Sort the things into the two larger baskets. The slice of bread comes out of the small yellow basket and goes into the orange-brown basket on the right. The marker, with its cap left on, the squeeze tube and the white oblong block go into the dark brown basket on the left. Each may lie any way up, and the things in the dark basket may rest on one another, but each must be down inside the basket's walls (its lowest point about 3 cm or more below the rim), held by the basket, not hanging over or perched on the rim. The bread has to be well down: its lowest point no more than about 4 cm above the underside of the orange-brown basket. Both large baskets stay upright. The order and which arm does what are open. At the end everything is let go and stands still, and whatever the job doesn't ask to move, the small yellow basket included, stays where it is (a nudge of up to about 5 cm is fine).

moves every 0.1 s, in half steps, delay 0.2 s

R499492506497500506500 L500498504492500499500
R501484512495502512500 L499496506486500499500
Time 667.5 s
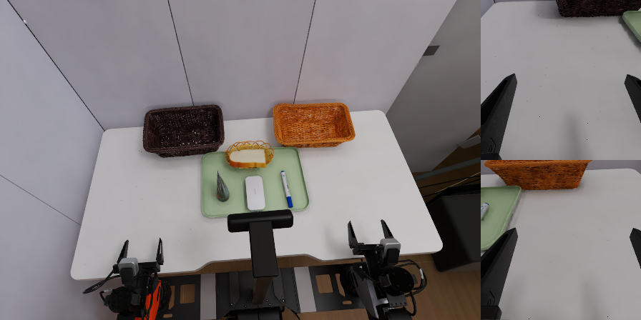C558 R585704320495503600600504504094 L418710309493510599600501507094

R499468534490502527492 L496494520466498497500
R497454552484504541492 L495490532452498498500
R481454577474498546489 L499486552437496488493
R470458594470492548492 L502486564429494480493
R449466604468488545490 L513472579434482478492
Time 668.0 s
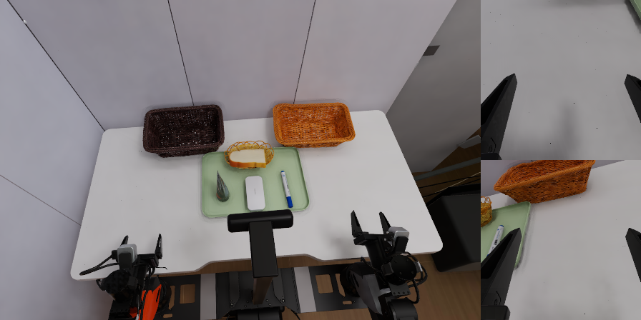C558 R583695328493509599594533504084 L419708314495537593600500505091

R421472605468480541494 L546460592438486478495
R399482600469474533492 L578446595451486492495
R397490595471480530495 L586442594460478502500
R388504585472482526493 L617458584475488512500
R383516576472482522495 L624476575488490517500
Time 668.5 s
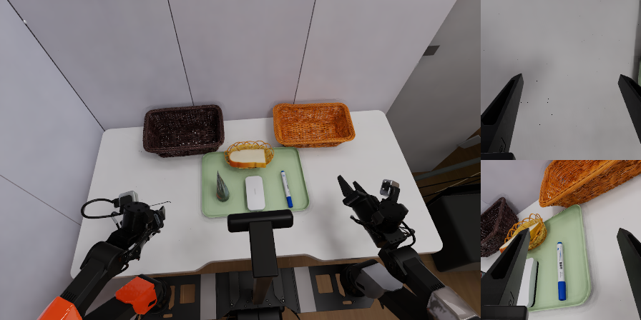C558 R568687349475523594576565504071 L425698329489571570596489526082

R376532563474484520493 L634498552498496520495
R375542555474486520495 L639508538506498521495
R374554541475486516494 L641514518513504517495
R377558531477486512500 L640516506517506516500
R396554519479488508500 L617514492515508511500
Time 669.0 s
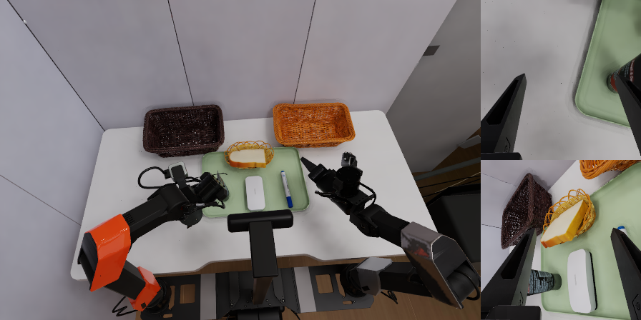C558 R537691364455535582557582496060 L458692343474568569593499536076

R413548512483492507500 L599514489515508509500
R441534507490496505500 L565510490511506507500
R461524505494496501500 L543508494508504505500
R482510504 L518504498
R490500503 L508500499
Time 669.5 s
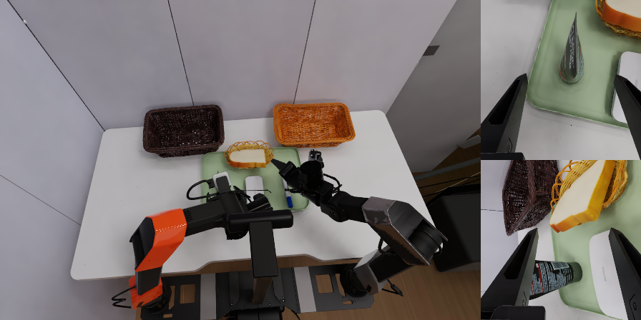C558 R519700367448542574552585489058 L478694341474558577595501531075

R496498502
L502496500
hold
hold
hold
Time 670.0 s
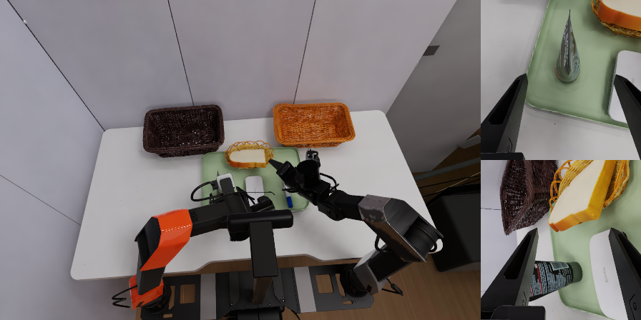C558 R519700367447542574552585489058 L479694341474558577595502531075

hold
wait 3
R498504502497504506495 L499508506500500500494
R495508506493508511495 L497516512500498500494
R491522509482514521494 L492536523500498500483
R489532513475520528500 L489554533498496500486
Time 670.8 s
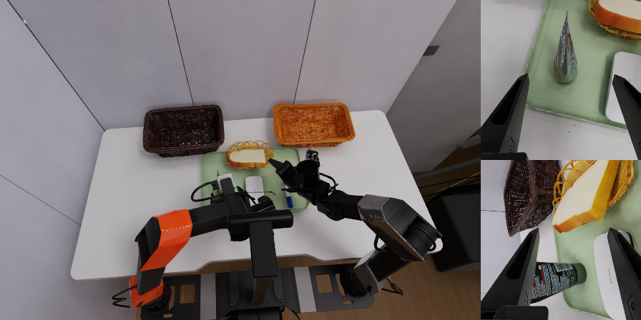C558 R518700368447540575547587486054 L480695341475557578595500531069

R487538515473520530494 L485556537498496500485
R485538515473520532495 L485552537498496500491
R484540519473520530494 L485540533500498500495
R484540521476518526500 L486528527
R482538525482512517500 L486522525
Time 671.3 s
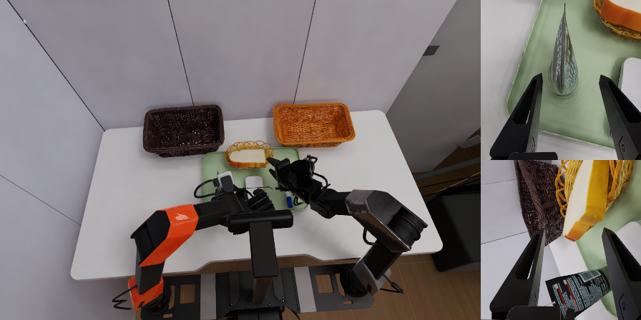C558 R514706372449542575514590460045 L478706350473557578595500532048

R479532530489508511500 L486518525
R481524528494504505500 L488514521
R486522525 L491512515
R495512516 L495506508
R499506506 L496504504
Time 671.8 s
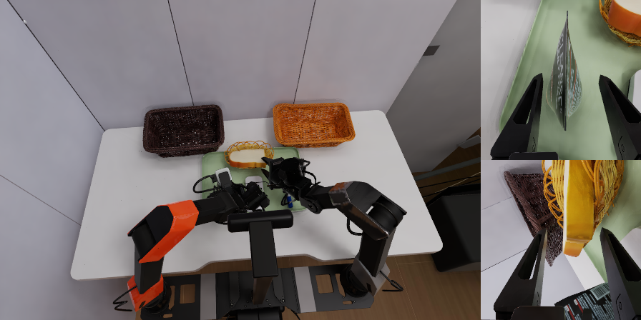C558 R510713377449544574503587451044 L476710355473557578595500533048

L498502502
L498502502
L496502502
hold
hold
hold
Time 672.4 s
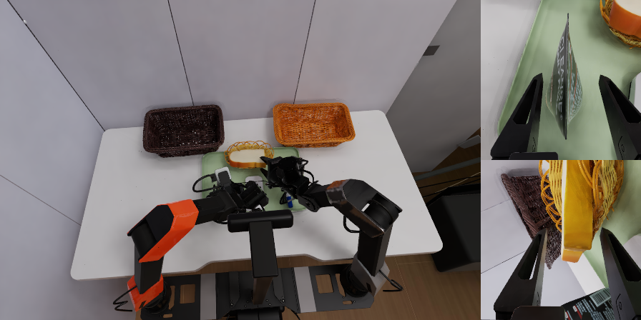C558 R509714377450544574503587450044 L476711356473557578595500533048

hold
hold
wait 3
R500500500500500500460 L496500498500500500460
R500502502500500500460 L492502497500500500460
R500502500500500500472 L494500497500500500469
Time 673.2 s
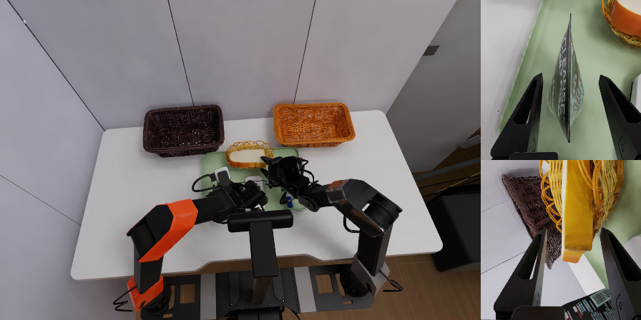C558 R509714378450544574503587450028 L475711356473557577595500533032

R500500500500500500482 L496500500500498500478
R500502500500500500483 L498500500500498500478
R500502500500500500483 L498500500500500500478
R502488500 L498490500
R502474498 L500476502
R512442499500500498490 L489452515500502502490
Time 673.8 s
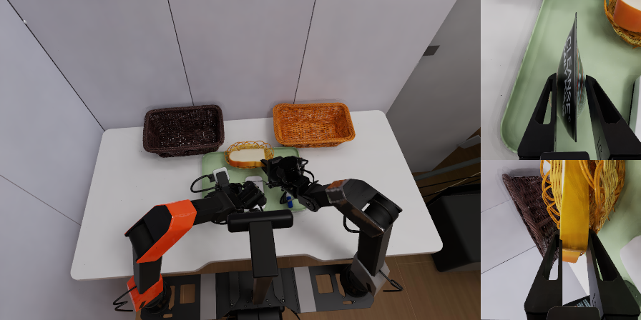C558 R509714378450544574503587450017 L474711355473558577594500533024

R522410502 L479428530502504498490
R551388516502498496490 L450416548505506494490
R576384529503498492490 L429414556505510494490
R602412545501500490490 L408422562507508493490
R612440552501498488490 L402430562506510495490
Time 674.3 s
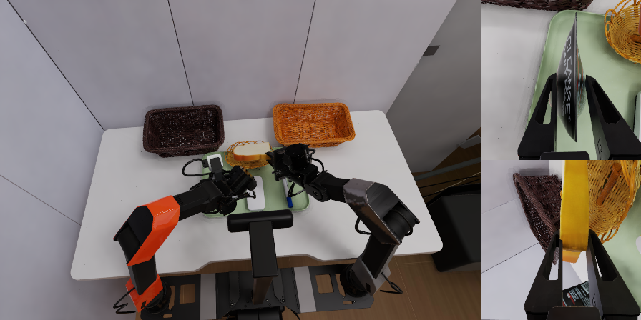C558 R518698380451551571510584447017 L466698364478560577597504525024

R621470559497500486490 L396442559506510497490
R619484561495500486490 L396448559506512495490
R617490562495500484490 L398450559504512496490
R613500560493498483490 L399454557504510498490
R594504552493500487490 L417458551506506497490
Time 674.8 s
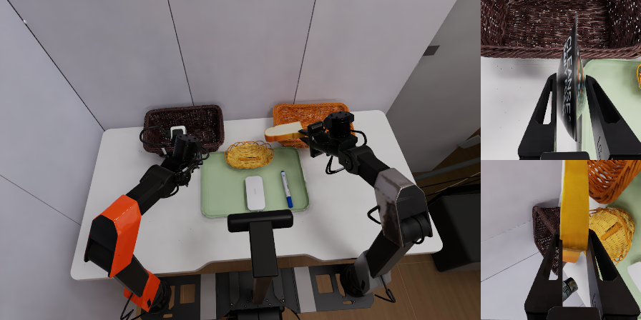C558 R546689393455557569523582447017 L443687379491560579599502510024

R578504545495500490490 L432470542504504498490
R552506531497500494490 L457480530502504500490
R532506521496500496490 L470486521502502500490
R513506509 L489492511
R504502504 L495494506
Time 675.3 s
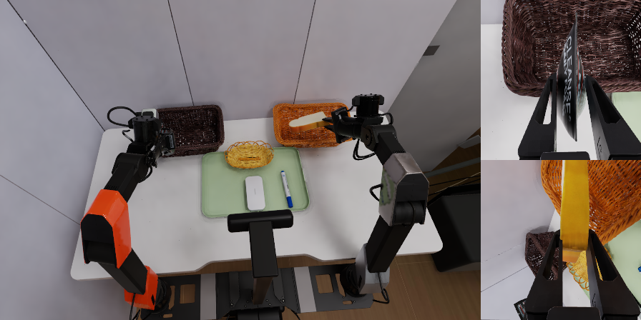C558 R563688402459562567530578445017 L428681387496559581600500504024

L502494504
L502494504
L502494502
L500494502
L500494502
L502494502
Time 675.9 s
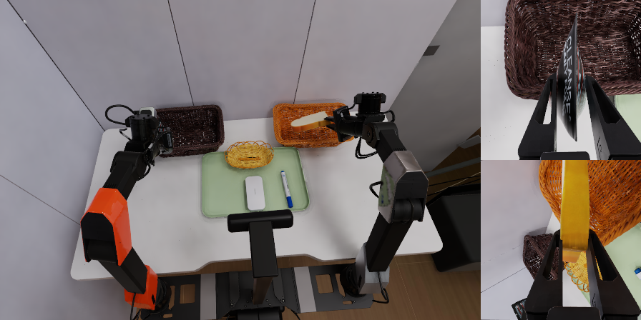C558 R564688403459563566530578445017 L427681388496559581600500505024

L500494502
L500494502
L500494502
L500494502
L500494502
R503502508 L496494518
R507504515 L491496531
R515512533 L478502568
R522518548498500498490 L469510598
R529538563496502496490 L464528617
R528556569495502494490 L463548621
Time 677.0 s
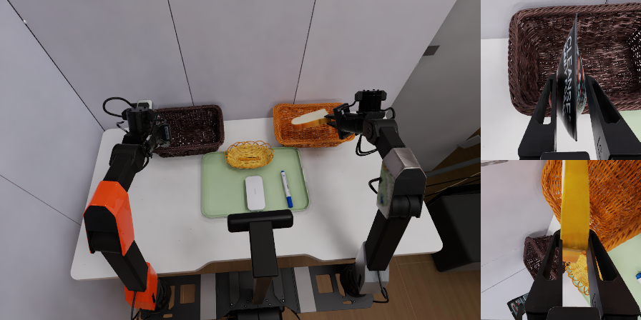C558 R566689408459563566531578446017 L424678399497557582600500504024

R523576554495500494490 L472592594494498499490
R517584540495500494490 L480626569
R512572521495500494490 L491632533492500499490
R507562513 L494616518494500499490
R505542506 L497576506
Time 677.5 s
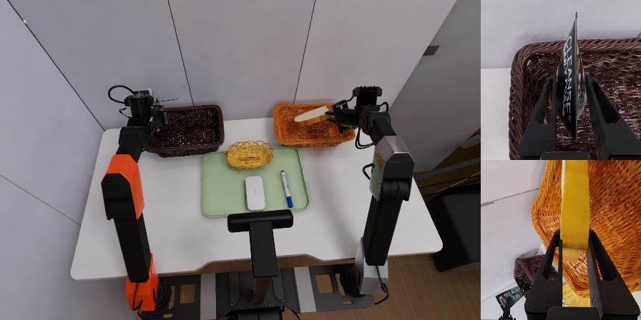C558 R570702419462566565536575445017 L418698419496558582600500505024

R506528503 L500544502
R504514500500502500529 L500518500500500500526
R504508498500502500529 L500506500500500500526
R504506498500502500521 L500504498500500500520
L500506498
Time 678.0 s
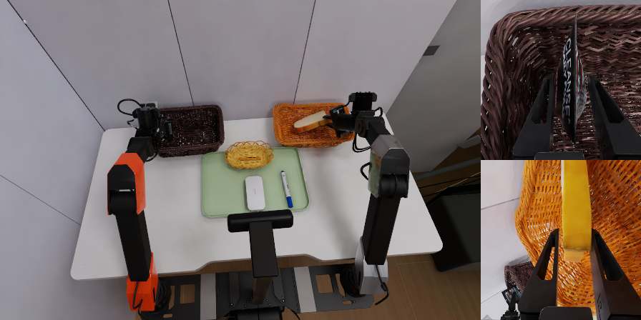C558 R570709420462567564536575444041 L417707420496558582600500505045

L500504498
L500508498
L500508498
L500508498
L500508496
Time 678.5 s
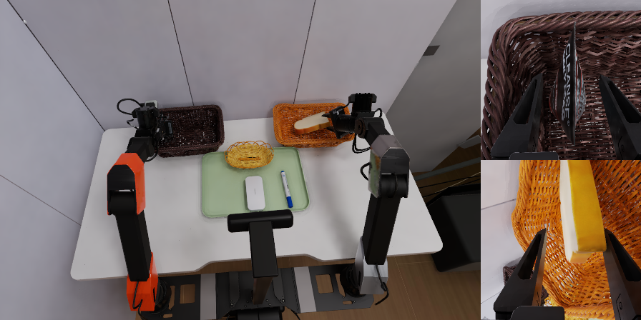C558 R571709420462567564536575444044 L417707420496557582600500505048

L500508496
L500506498
hold
hold
L500504498
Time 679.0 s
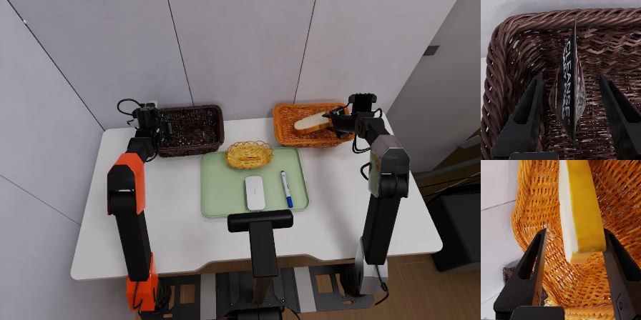C558 R571709420462567564536574444044 L417707420496557582600500505048

L500506498
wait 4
R505488490 L501492488
R512478479 L502482476
R524446454 L505454448
R532422431 L507430424
R531408426 L527434418502500500506
R524408428 L549450420504500500506
R515434447 L589488421500502500515
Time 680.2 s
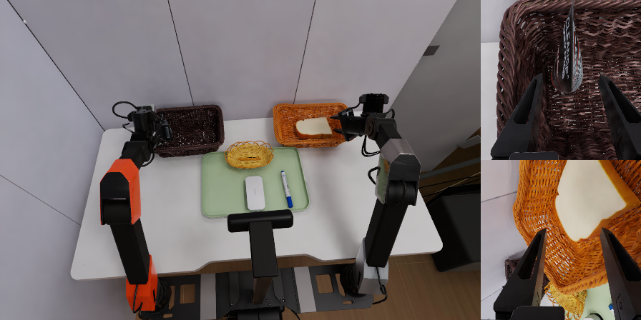C558 R577699409463568564535574442044 L418699408495558581600500506050

R509454467 L609512419498502500512
R502476482 L621520420496502500517
R501490492 L622522418496502500512
R498496498 L621520420498504500515
L619524420498504500510
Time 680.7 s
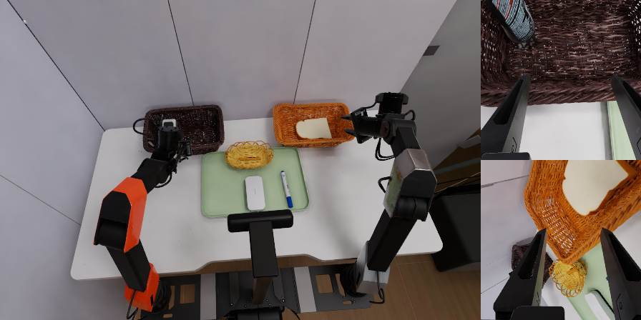C558 R580691402463567565535574443044 L440701391494560580600500507072

L619524422498502500511
L621526422496502500507
R498498498 L621530422496504502506
L621534424496504502500
L623534424496504502500
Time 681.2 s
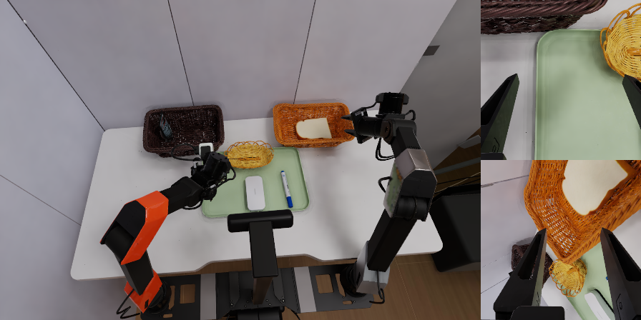C558 R580690401463567564535574443044 L472708369495562578600500507091

L621534424494504503500
L606530435496504504500
L591528448
L561522465498500504500
L542516476
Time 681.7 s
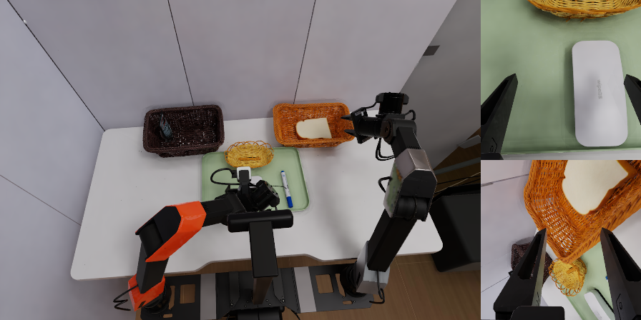C558 R579691401463567564536574443044 L498714353496564577600499506092

L521508490
L508502497
hold
hold
L501512508
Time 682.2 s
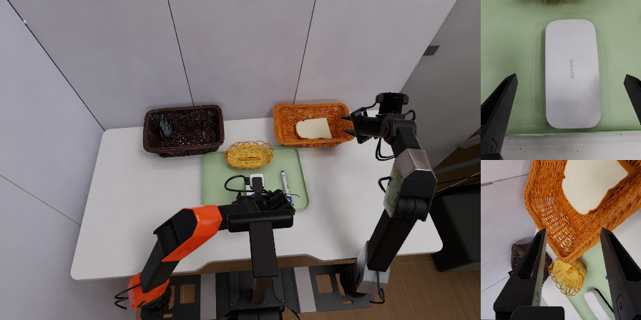C558 R579691401463567564536574443044 L503716350495565576600501506092

L503526516
L501554532500498500491
L498576544498498502491
L497570534498498504494
L496552520
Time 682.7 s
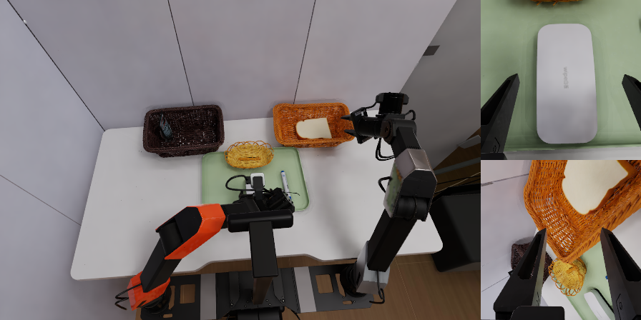C558 R579691401463567564536574443044 L504721354496564577600499506087

L499528508
L500512502
hold
hold
hold
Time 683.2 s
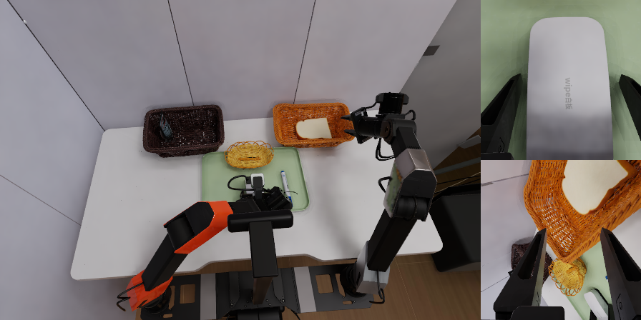C558 R579691401463567564536574443044 L504729358495564576600500507084

L496500500500500500460
L494502499500500500460
L496502500500500500460
L498500500500500500460
L490486499500500500460
L482474500500502498460
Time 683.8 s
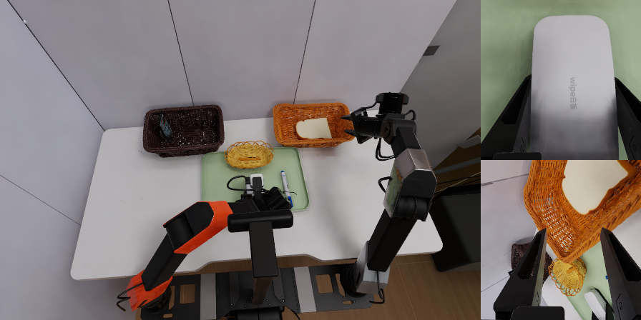C558 R579691401463567564536574443044 L504730358495564576600500506060

L462440503
L446412503501504494490
L428392520503504490490
L415384535503504488490
L405400558503504488490
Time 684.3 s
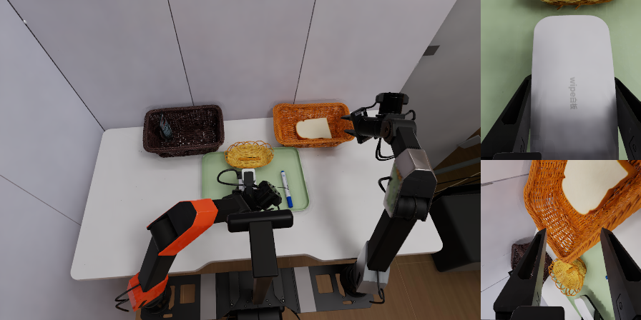C558 R579691401463567564536574443044 L494718359498566575600500502060

L403414574505504488490
L406438590505502490490
L411454597503502492490
L428466590503500492490
L439474577503500494490
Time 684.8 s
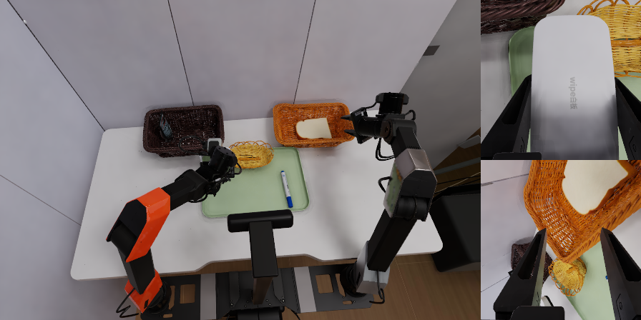C558 R579691401463567564536574443044 L473703375506566574600495496060

L461488551
L475492534
L491496515
L499498506
hold
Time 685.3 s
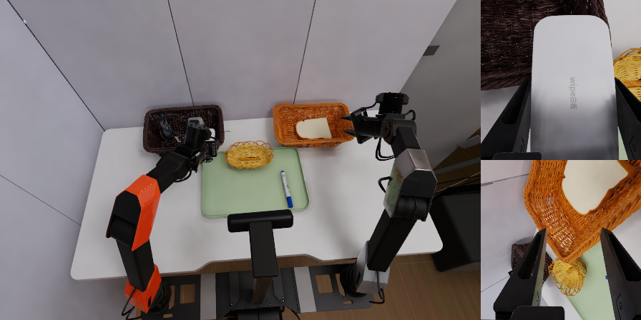C558 R579691401463567564536574443044 L462698389509565575600491496060

hold
L497500514
L494502528
L480506563496500500490
L474512588494500499490
L466526611492496501490
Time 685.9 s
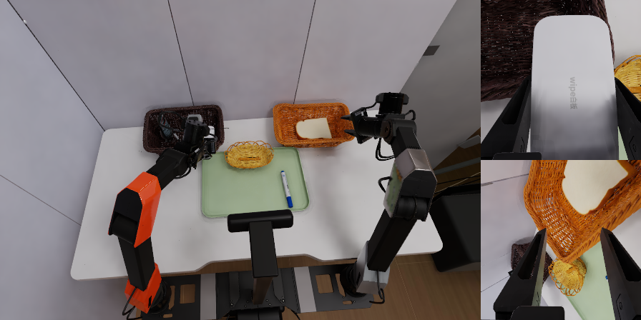C558 R579691401463567564536574443044 L460698394510566574599491494060

L465542619488498501490
L474580596484498501490
L482612569478498502490
L493620536476500502490
L498610522482500502490
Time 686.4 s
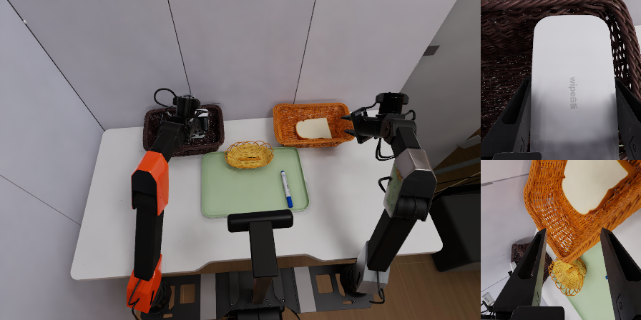C558 R579691401463567564536574443044 L453708417509573568599490497060

L499570510492498501490
L500542504
L500516502500500500517
L500500502500500500517
L500498500500500500514
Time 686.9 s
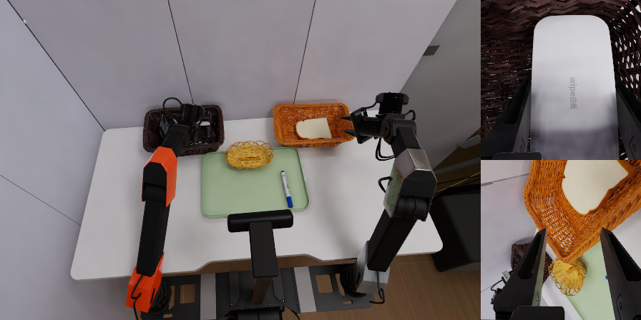C558 R579691401463567564536574443044 L452724419508578562600491498062

hold
hold
hold
L499488494
L497474486
L499436466504498498500
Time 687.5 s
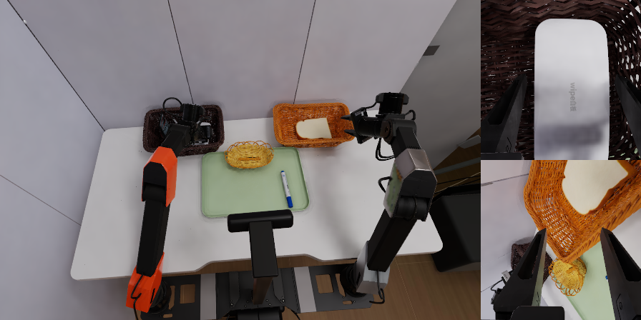C558 R579691401463567564536574443044 L452723419508578562600491498076

L499406448510498499500
L508380434520498500500
L522370428530498499500
L557404417528500498495
L580442411522498498495
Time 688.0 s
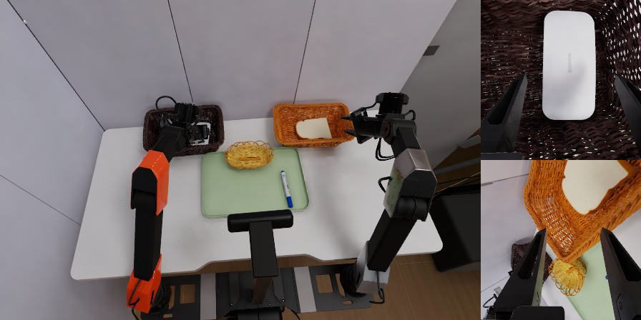C558 R579691401463567564536574443044 L453705408507572569600492499076

L604490409512500499489
L612518413506500501492
L618530418504502502490
L617532420504502502493
L617534422504500500492
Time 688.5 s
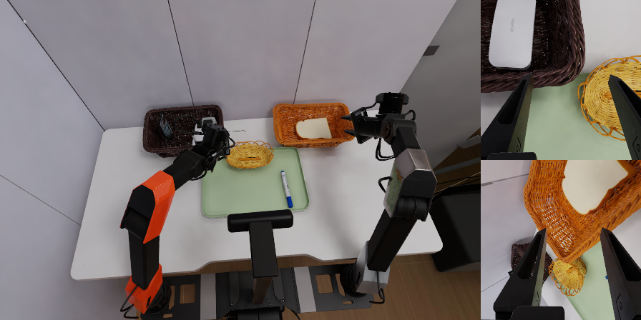C558 R579691401463567564536574443044 L477702388505563577600492500062

L619540422504500502495
L619542424504502504495
L621544422504502504500
L619540424
L619544424502500504500
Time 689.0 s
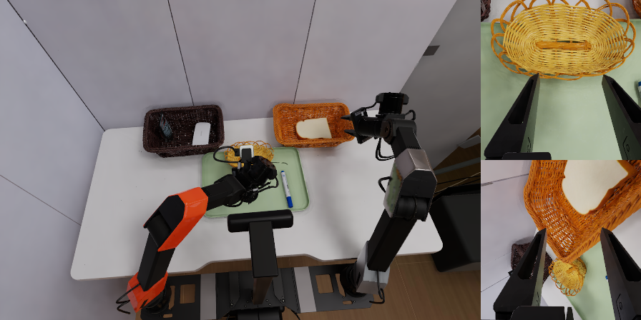C558 R579691401463567564536574443044 L505709369503559581600492502052

L604540437504500504500
L591538446
L559530463502500504500
L540520477
L519514490
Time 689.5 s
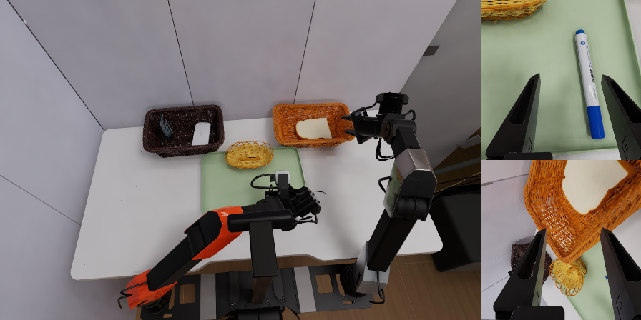C558 R579691401463567564536574443044 L527716354502557582600494502052

L508506497
hold
hold
L502496498
L502496498
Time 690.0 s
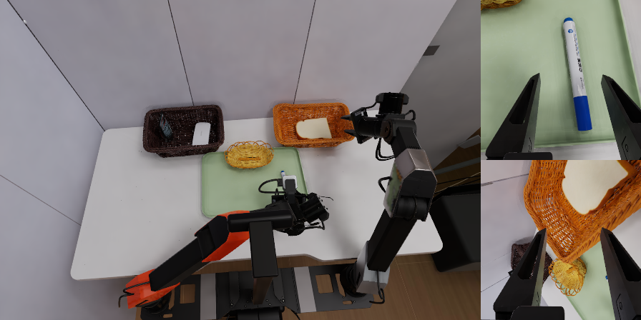C558 R579691401463567564536574443044 L529718353501558582600495502052

hold
hold
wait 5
L503514510500500500495
L508526521502500500495
L515550539502500500491
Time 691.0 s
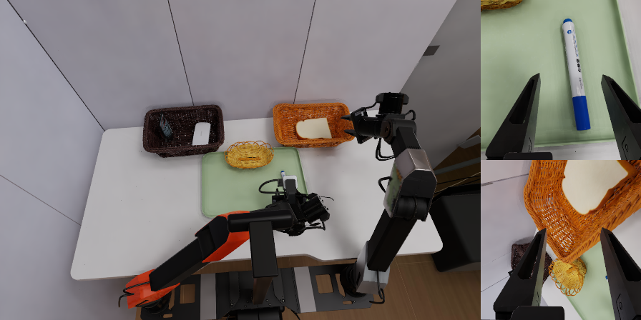C558 R579691401463567564536574443044 L530717353501557582600494502051

L513572555500500500493
L506568547498498502495
L500554528
L501528512
L502510504
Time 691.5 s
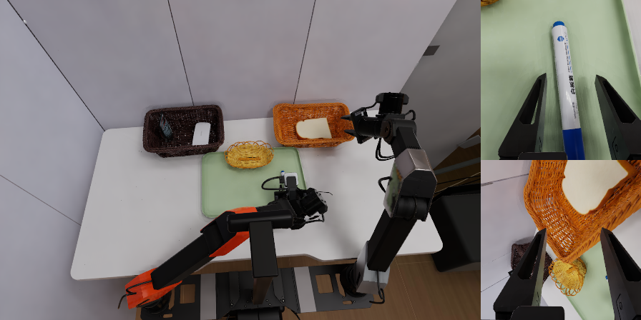C558 R579691401463567564536574443044 L532729362501556583600494503040

hold
hold
L496500502500502500461
L494502503500502500461
L494500501498500500476
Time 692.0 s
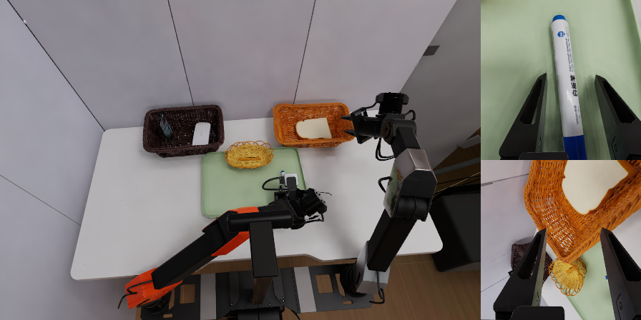C558 R579691401463567564536574443044 L533730363502556583600494502024

L496500500498500500486
L488490501498500500486
L480480500498498500486
L460450501
L444426501498494500490
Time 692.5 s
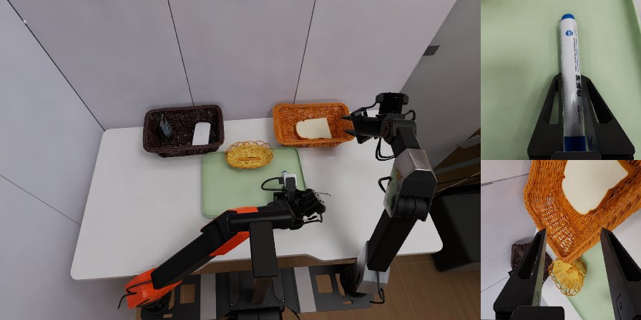C558 R579691401463567564536574443044 L531730362502557582600494502015

L419406505498490498490
L407396508498490496490
L392404517496490498490
L385416524496488498490
L378436536496488498490
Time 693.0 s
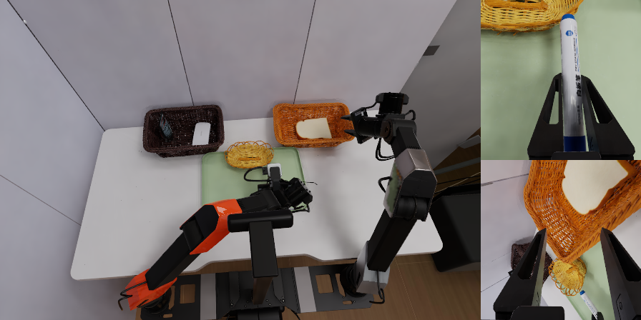C558 R579691401463567564536574443044 L513712363496559580600496509015

L376452539496488500490
L372464545496488500490
L375470547496488498490
L373474547498488498490
L375474547498488500490
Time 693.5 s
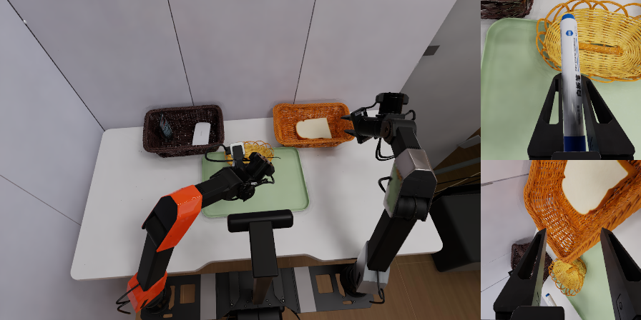C558 R579691401463567564536574443044 L483703373487564576598498518015

L378476546496488500490
L382476546498488500490
L400482537498488500490
L417484531498490500490
L446490521
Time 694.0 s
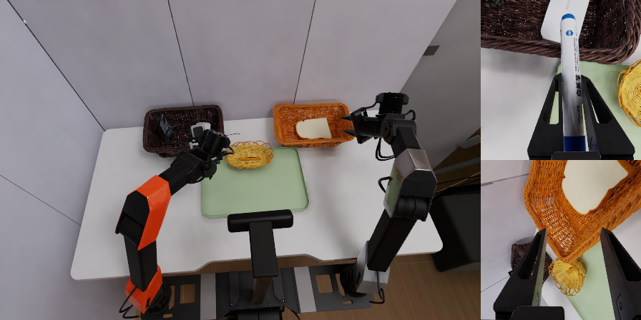C558 R579691401463567564536574443044 L454699385480566572596499528015

L465490515
L483494507
L494494503
L498496502
L498496502
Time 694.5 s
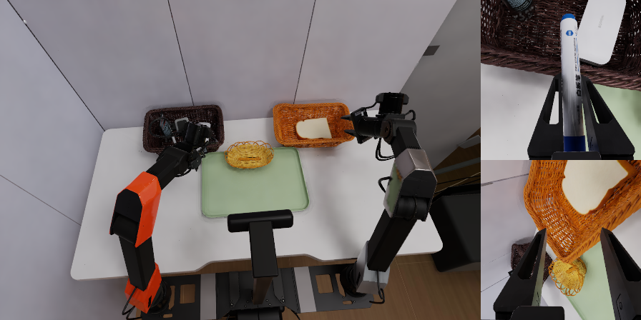C558 R579691401463567564536574443044 L447699388478567571596501529015

L498496500
L498496500
L498496500
L498496500
hold
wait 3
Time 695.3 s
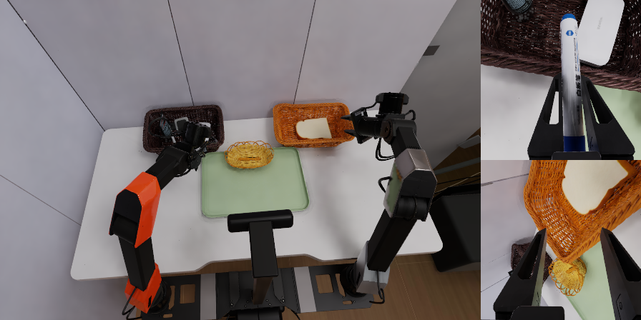C558 R579691401463567564536574443044 L447698388478567571596500529015

hold
L495502514
L492502525498498500490
L479508558496498498490
L471516584494500499490
L459534603490498499490
L460550611486498499490
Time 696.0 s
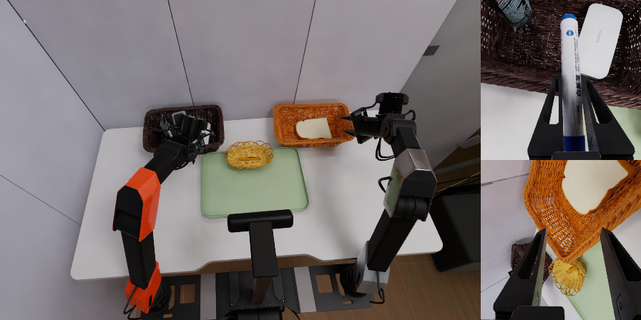C558 R579691401463567564536574443044 L443697397480567571596499529015

L468582588482498498490
L480612563476500496490
L491618531476502496490
L494608520482500498490
L497574506488500499490
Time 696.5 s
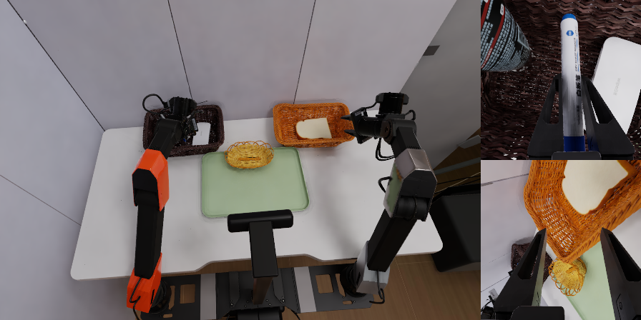C558 R579691401463567564536574443044 L436712415483576562596498529015

L500546502494500499490
L498522500498500500517
L500510500500500500517
L500504500500500500512
hold
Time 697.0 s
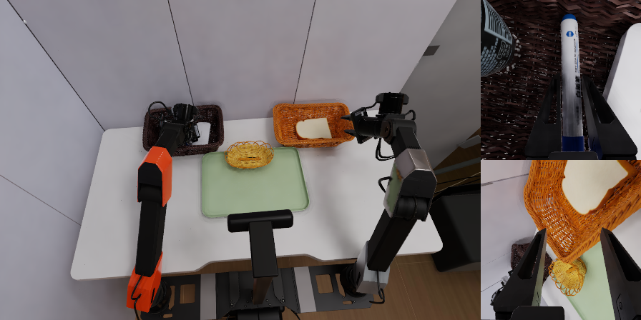C558 R579691401463567564536574443044 L436723416483579559596499529029

hold
hold
L501492494
L503482488
L506452472
L509428461504500500500
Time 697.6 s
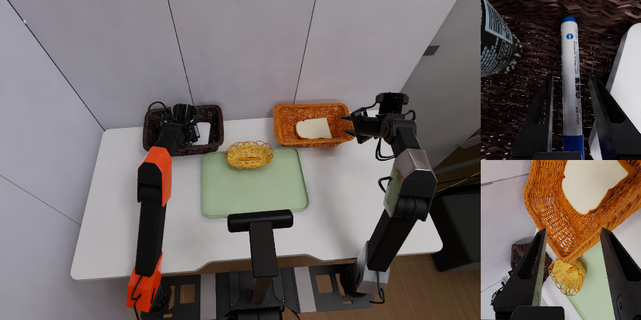C558 R579691401463567564536574443044 L436722415483580558596500529030

L508400453516500503500
L507388442524500506500
L503400442522500506500
L502412450520500504500
L501440468514500501500
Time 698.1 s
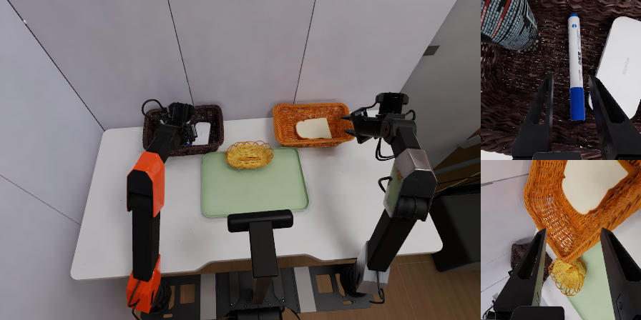C558 R579691401463567564536574443044 L436703404480573565596500529030

L502464478510500501500
L501486490
L503496494
hold
hold
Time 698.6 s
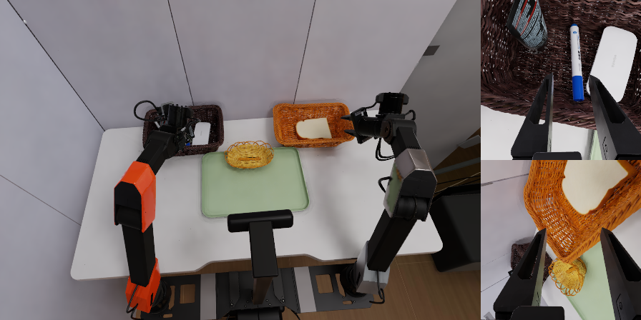C558 R579691401463567564536574443044 L436694400479568571596498529030

hold
hold
hold
hold
hold
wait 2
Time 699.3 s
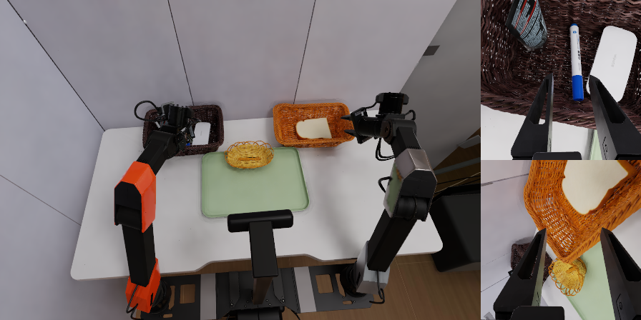C558 R579691401463567564536574443044 L437694400479568571596499529030

hold
hold
hold
hold
hold
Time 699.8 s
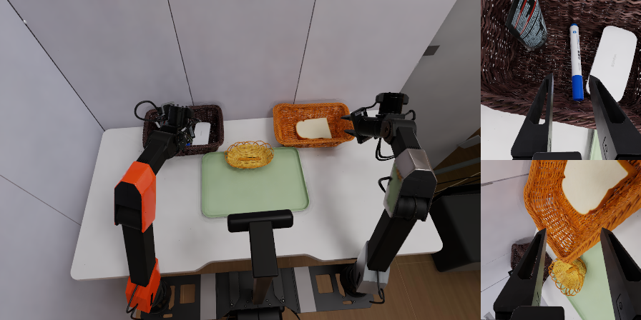C558 R579691401463567564536574443044 L437694400479568571596499529030

hold
hold
hold
hold
hold
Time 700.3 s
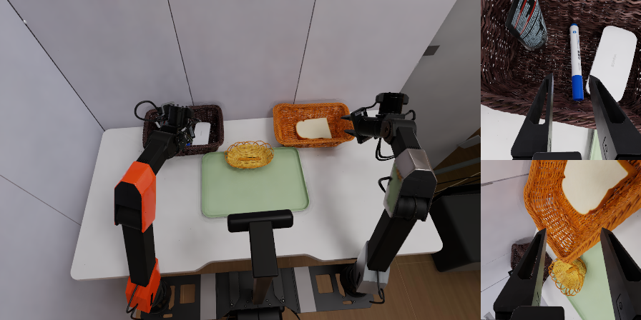C558 R579691401463567564536574443044 L437694400479568571596499529030

done
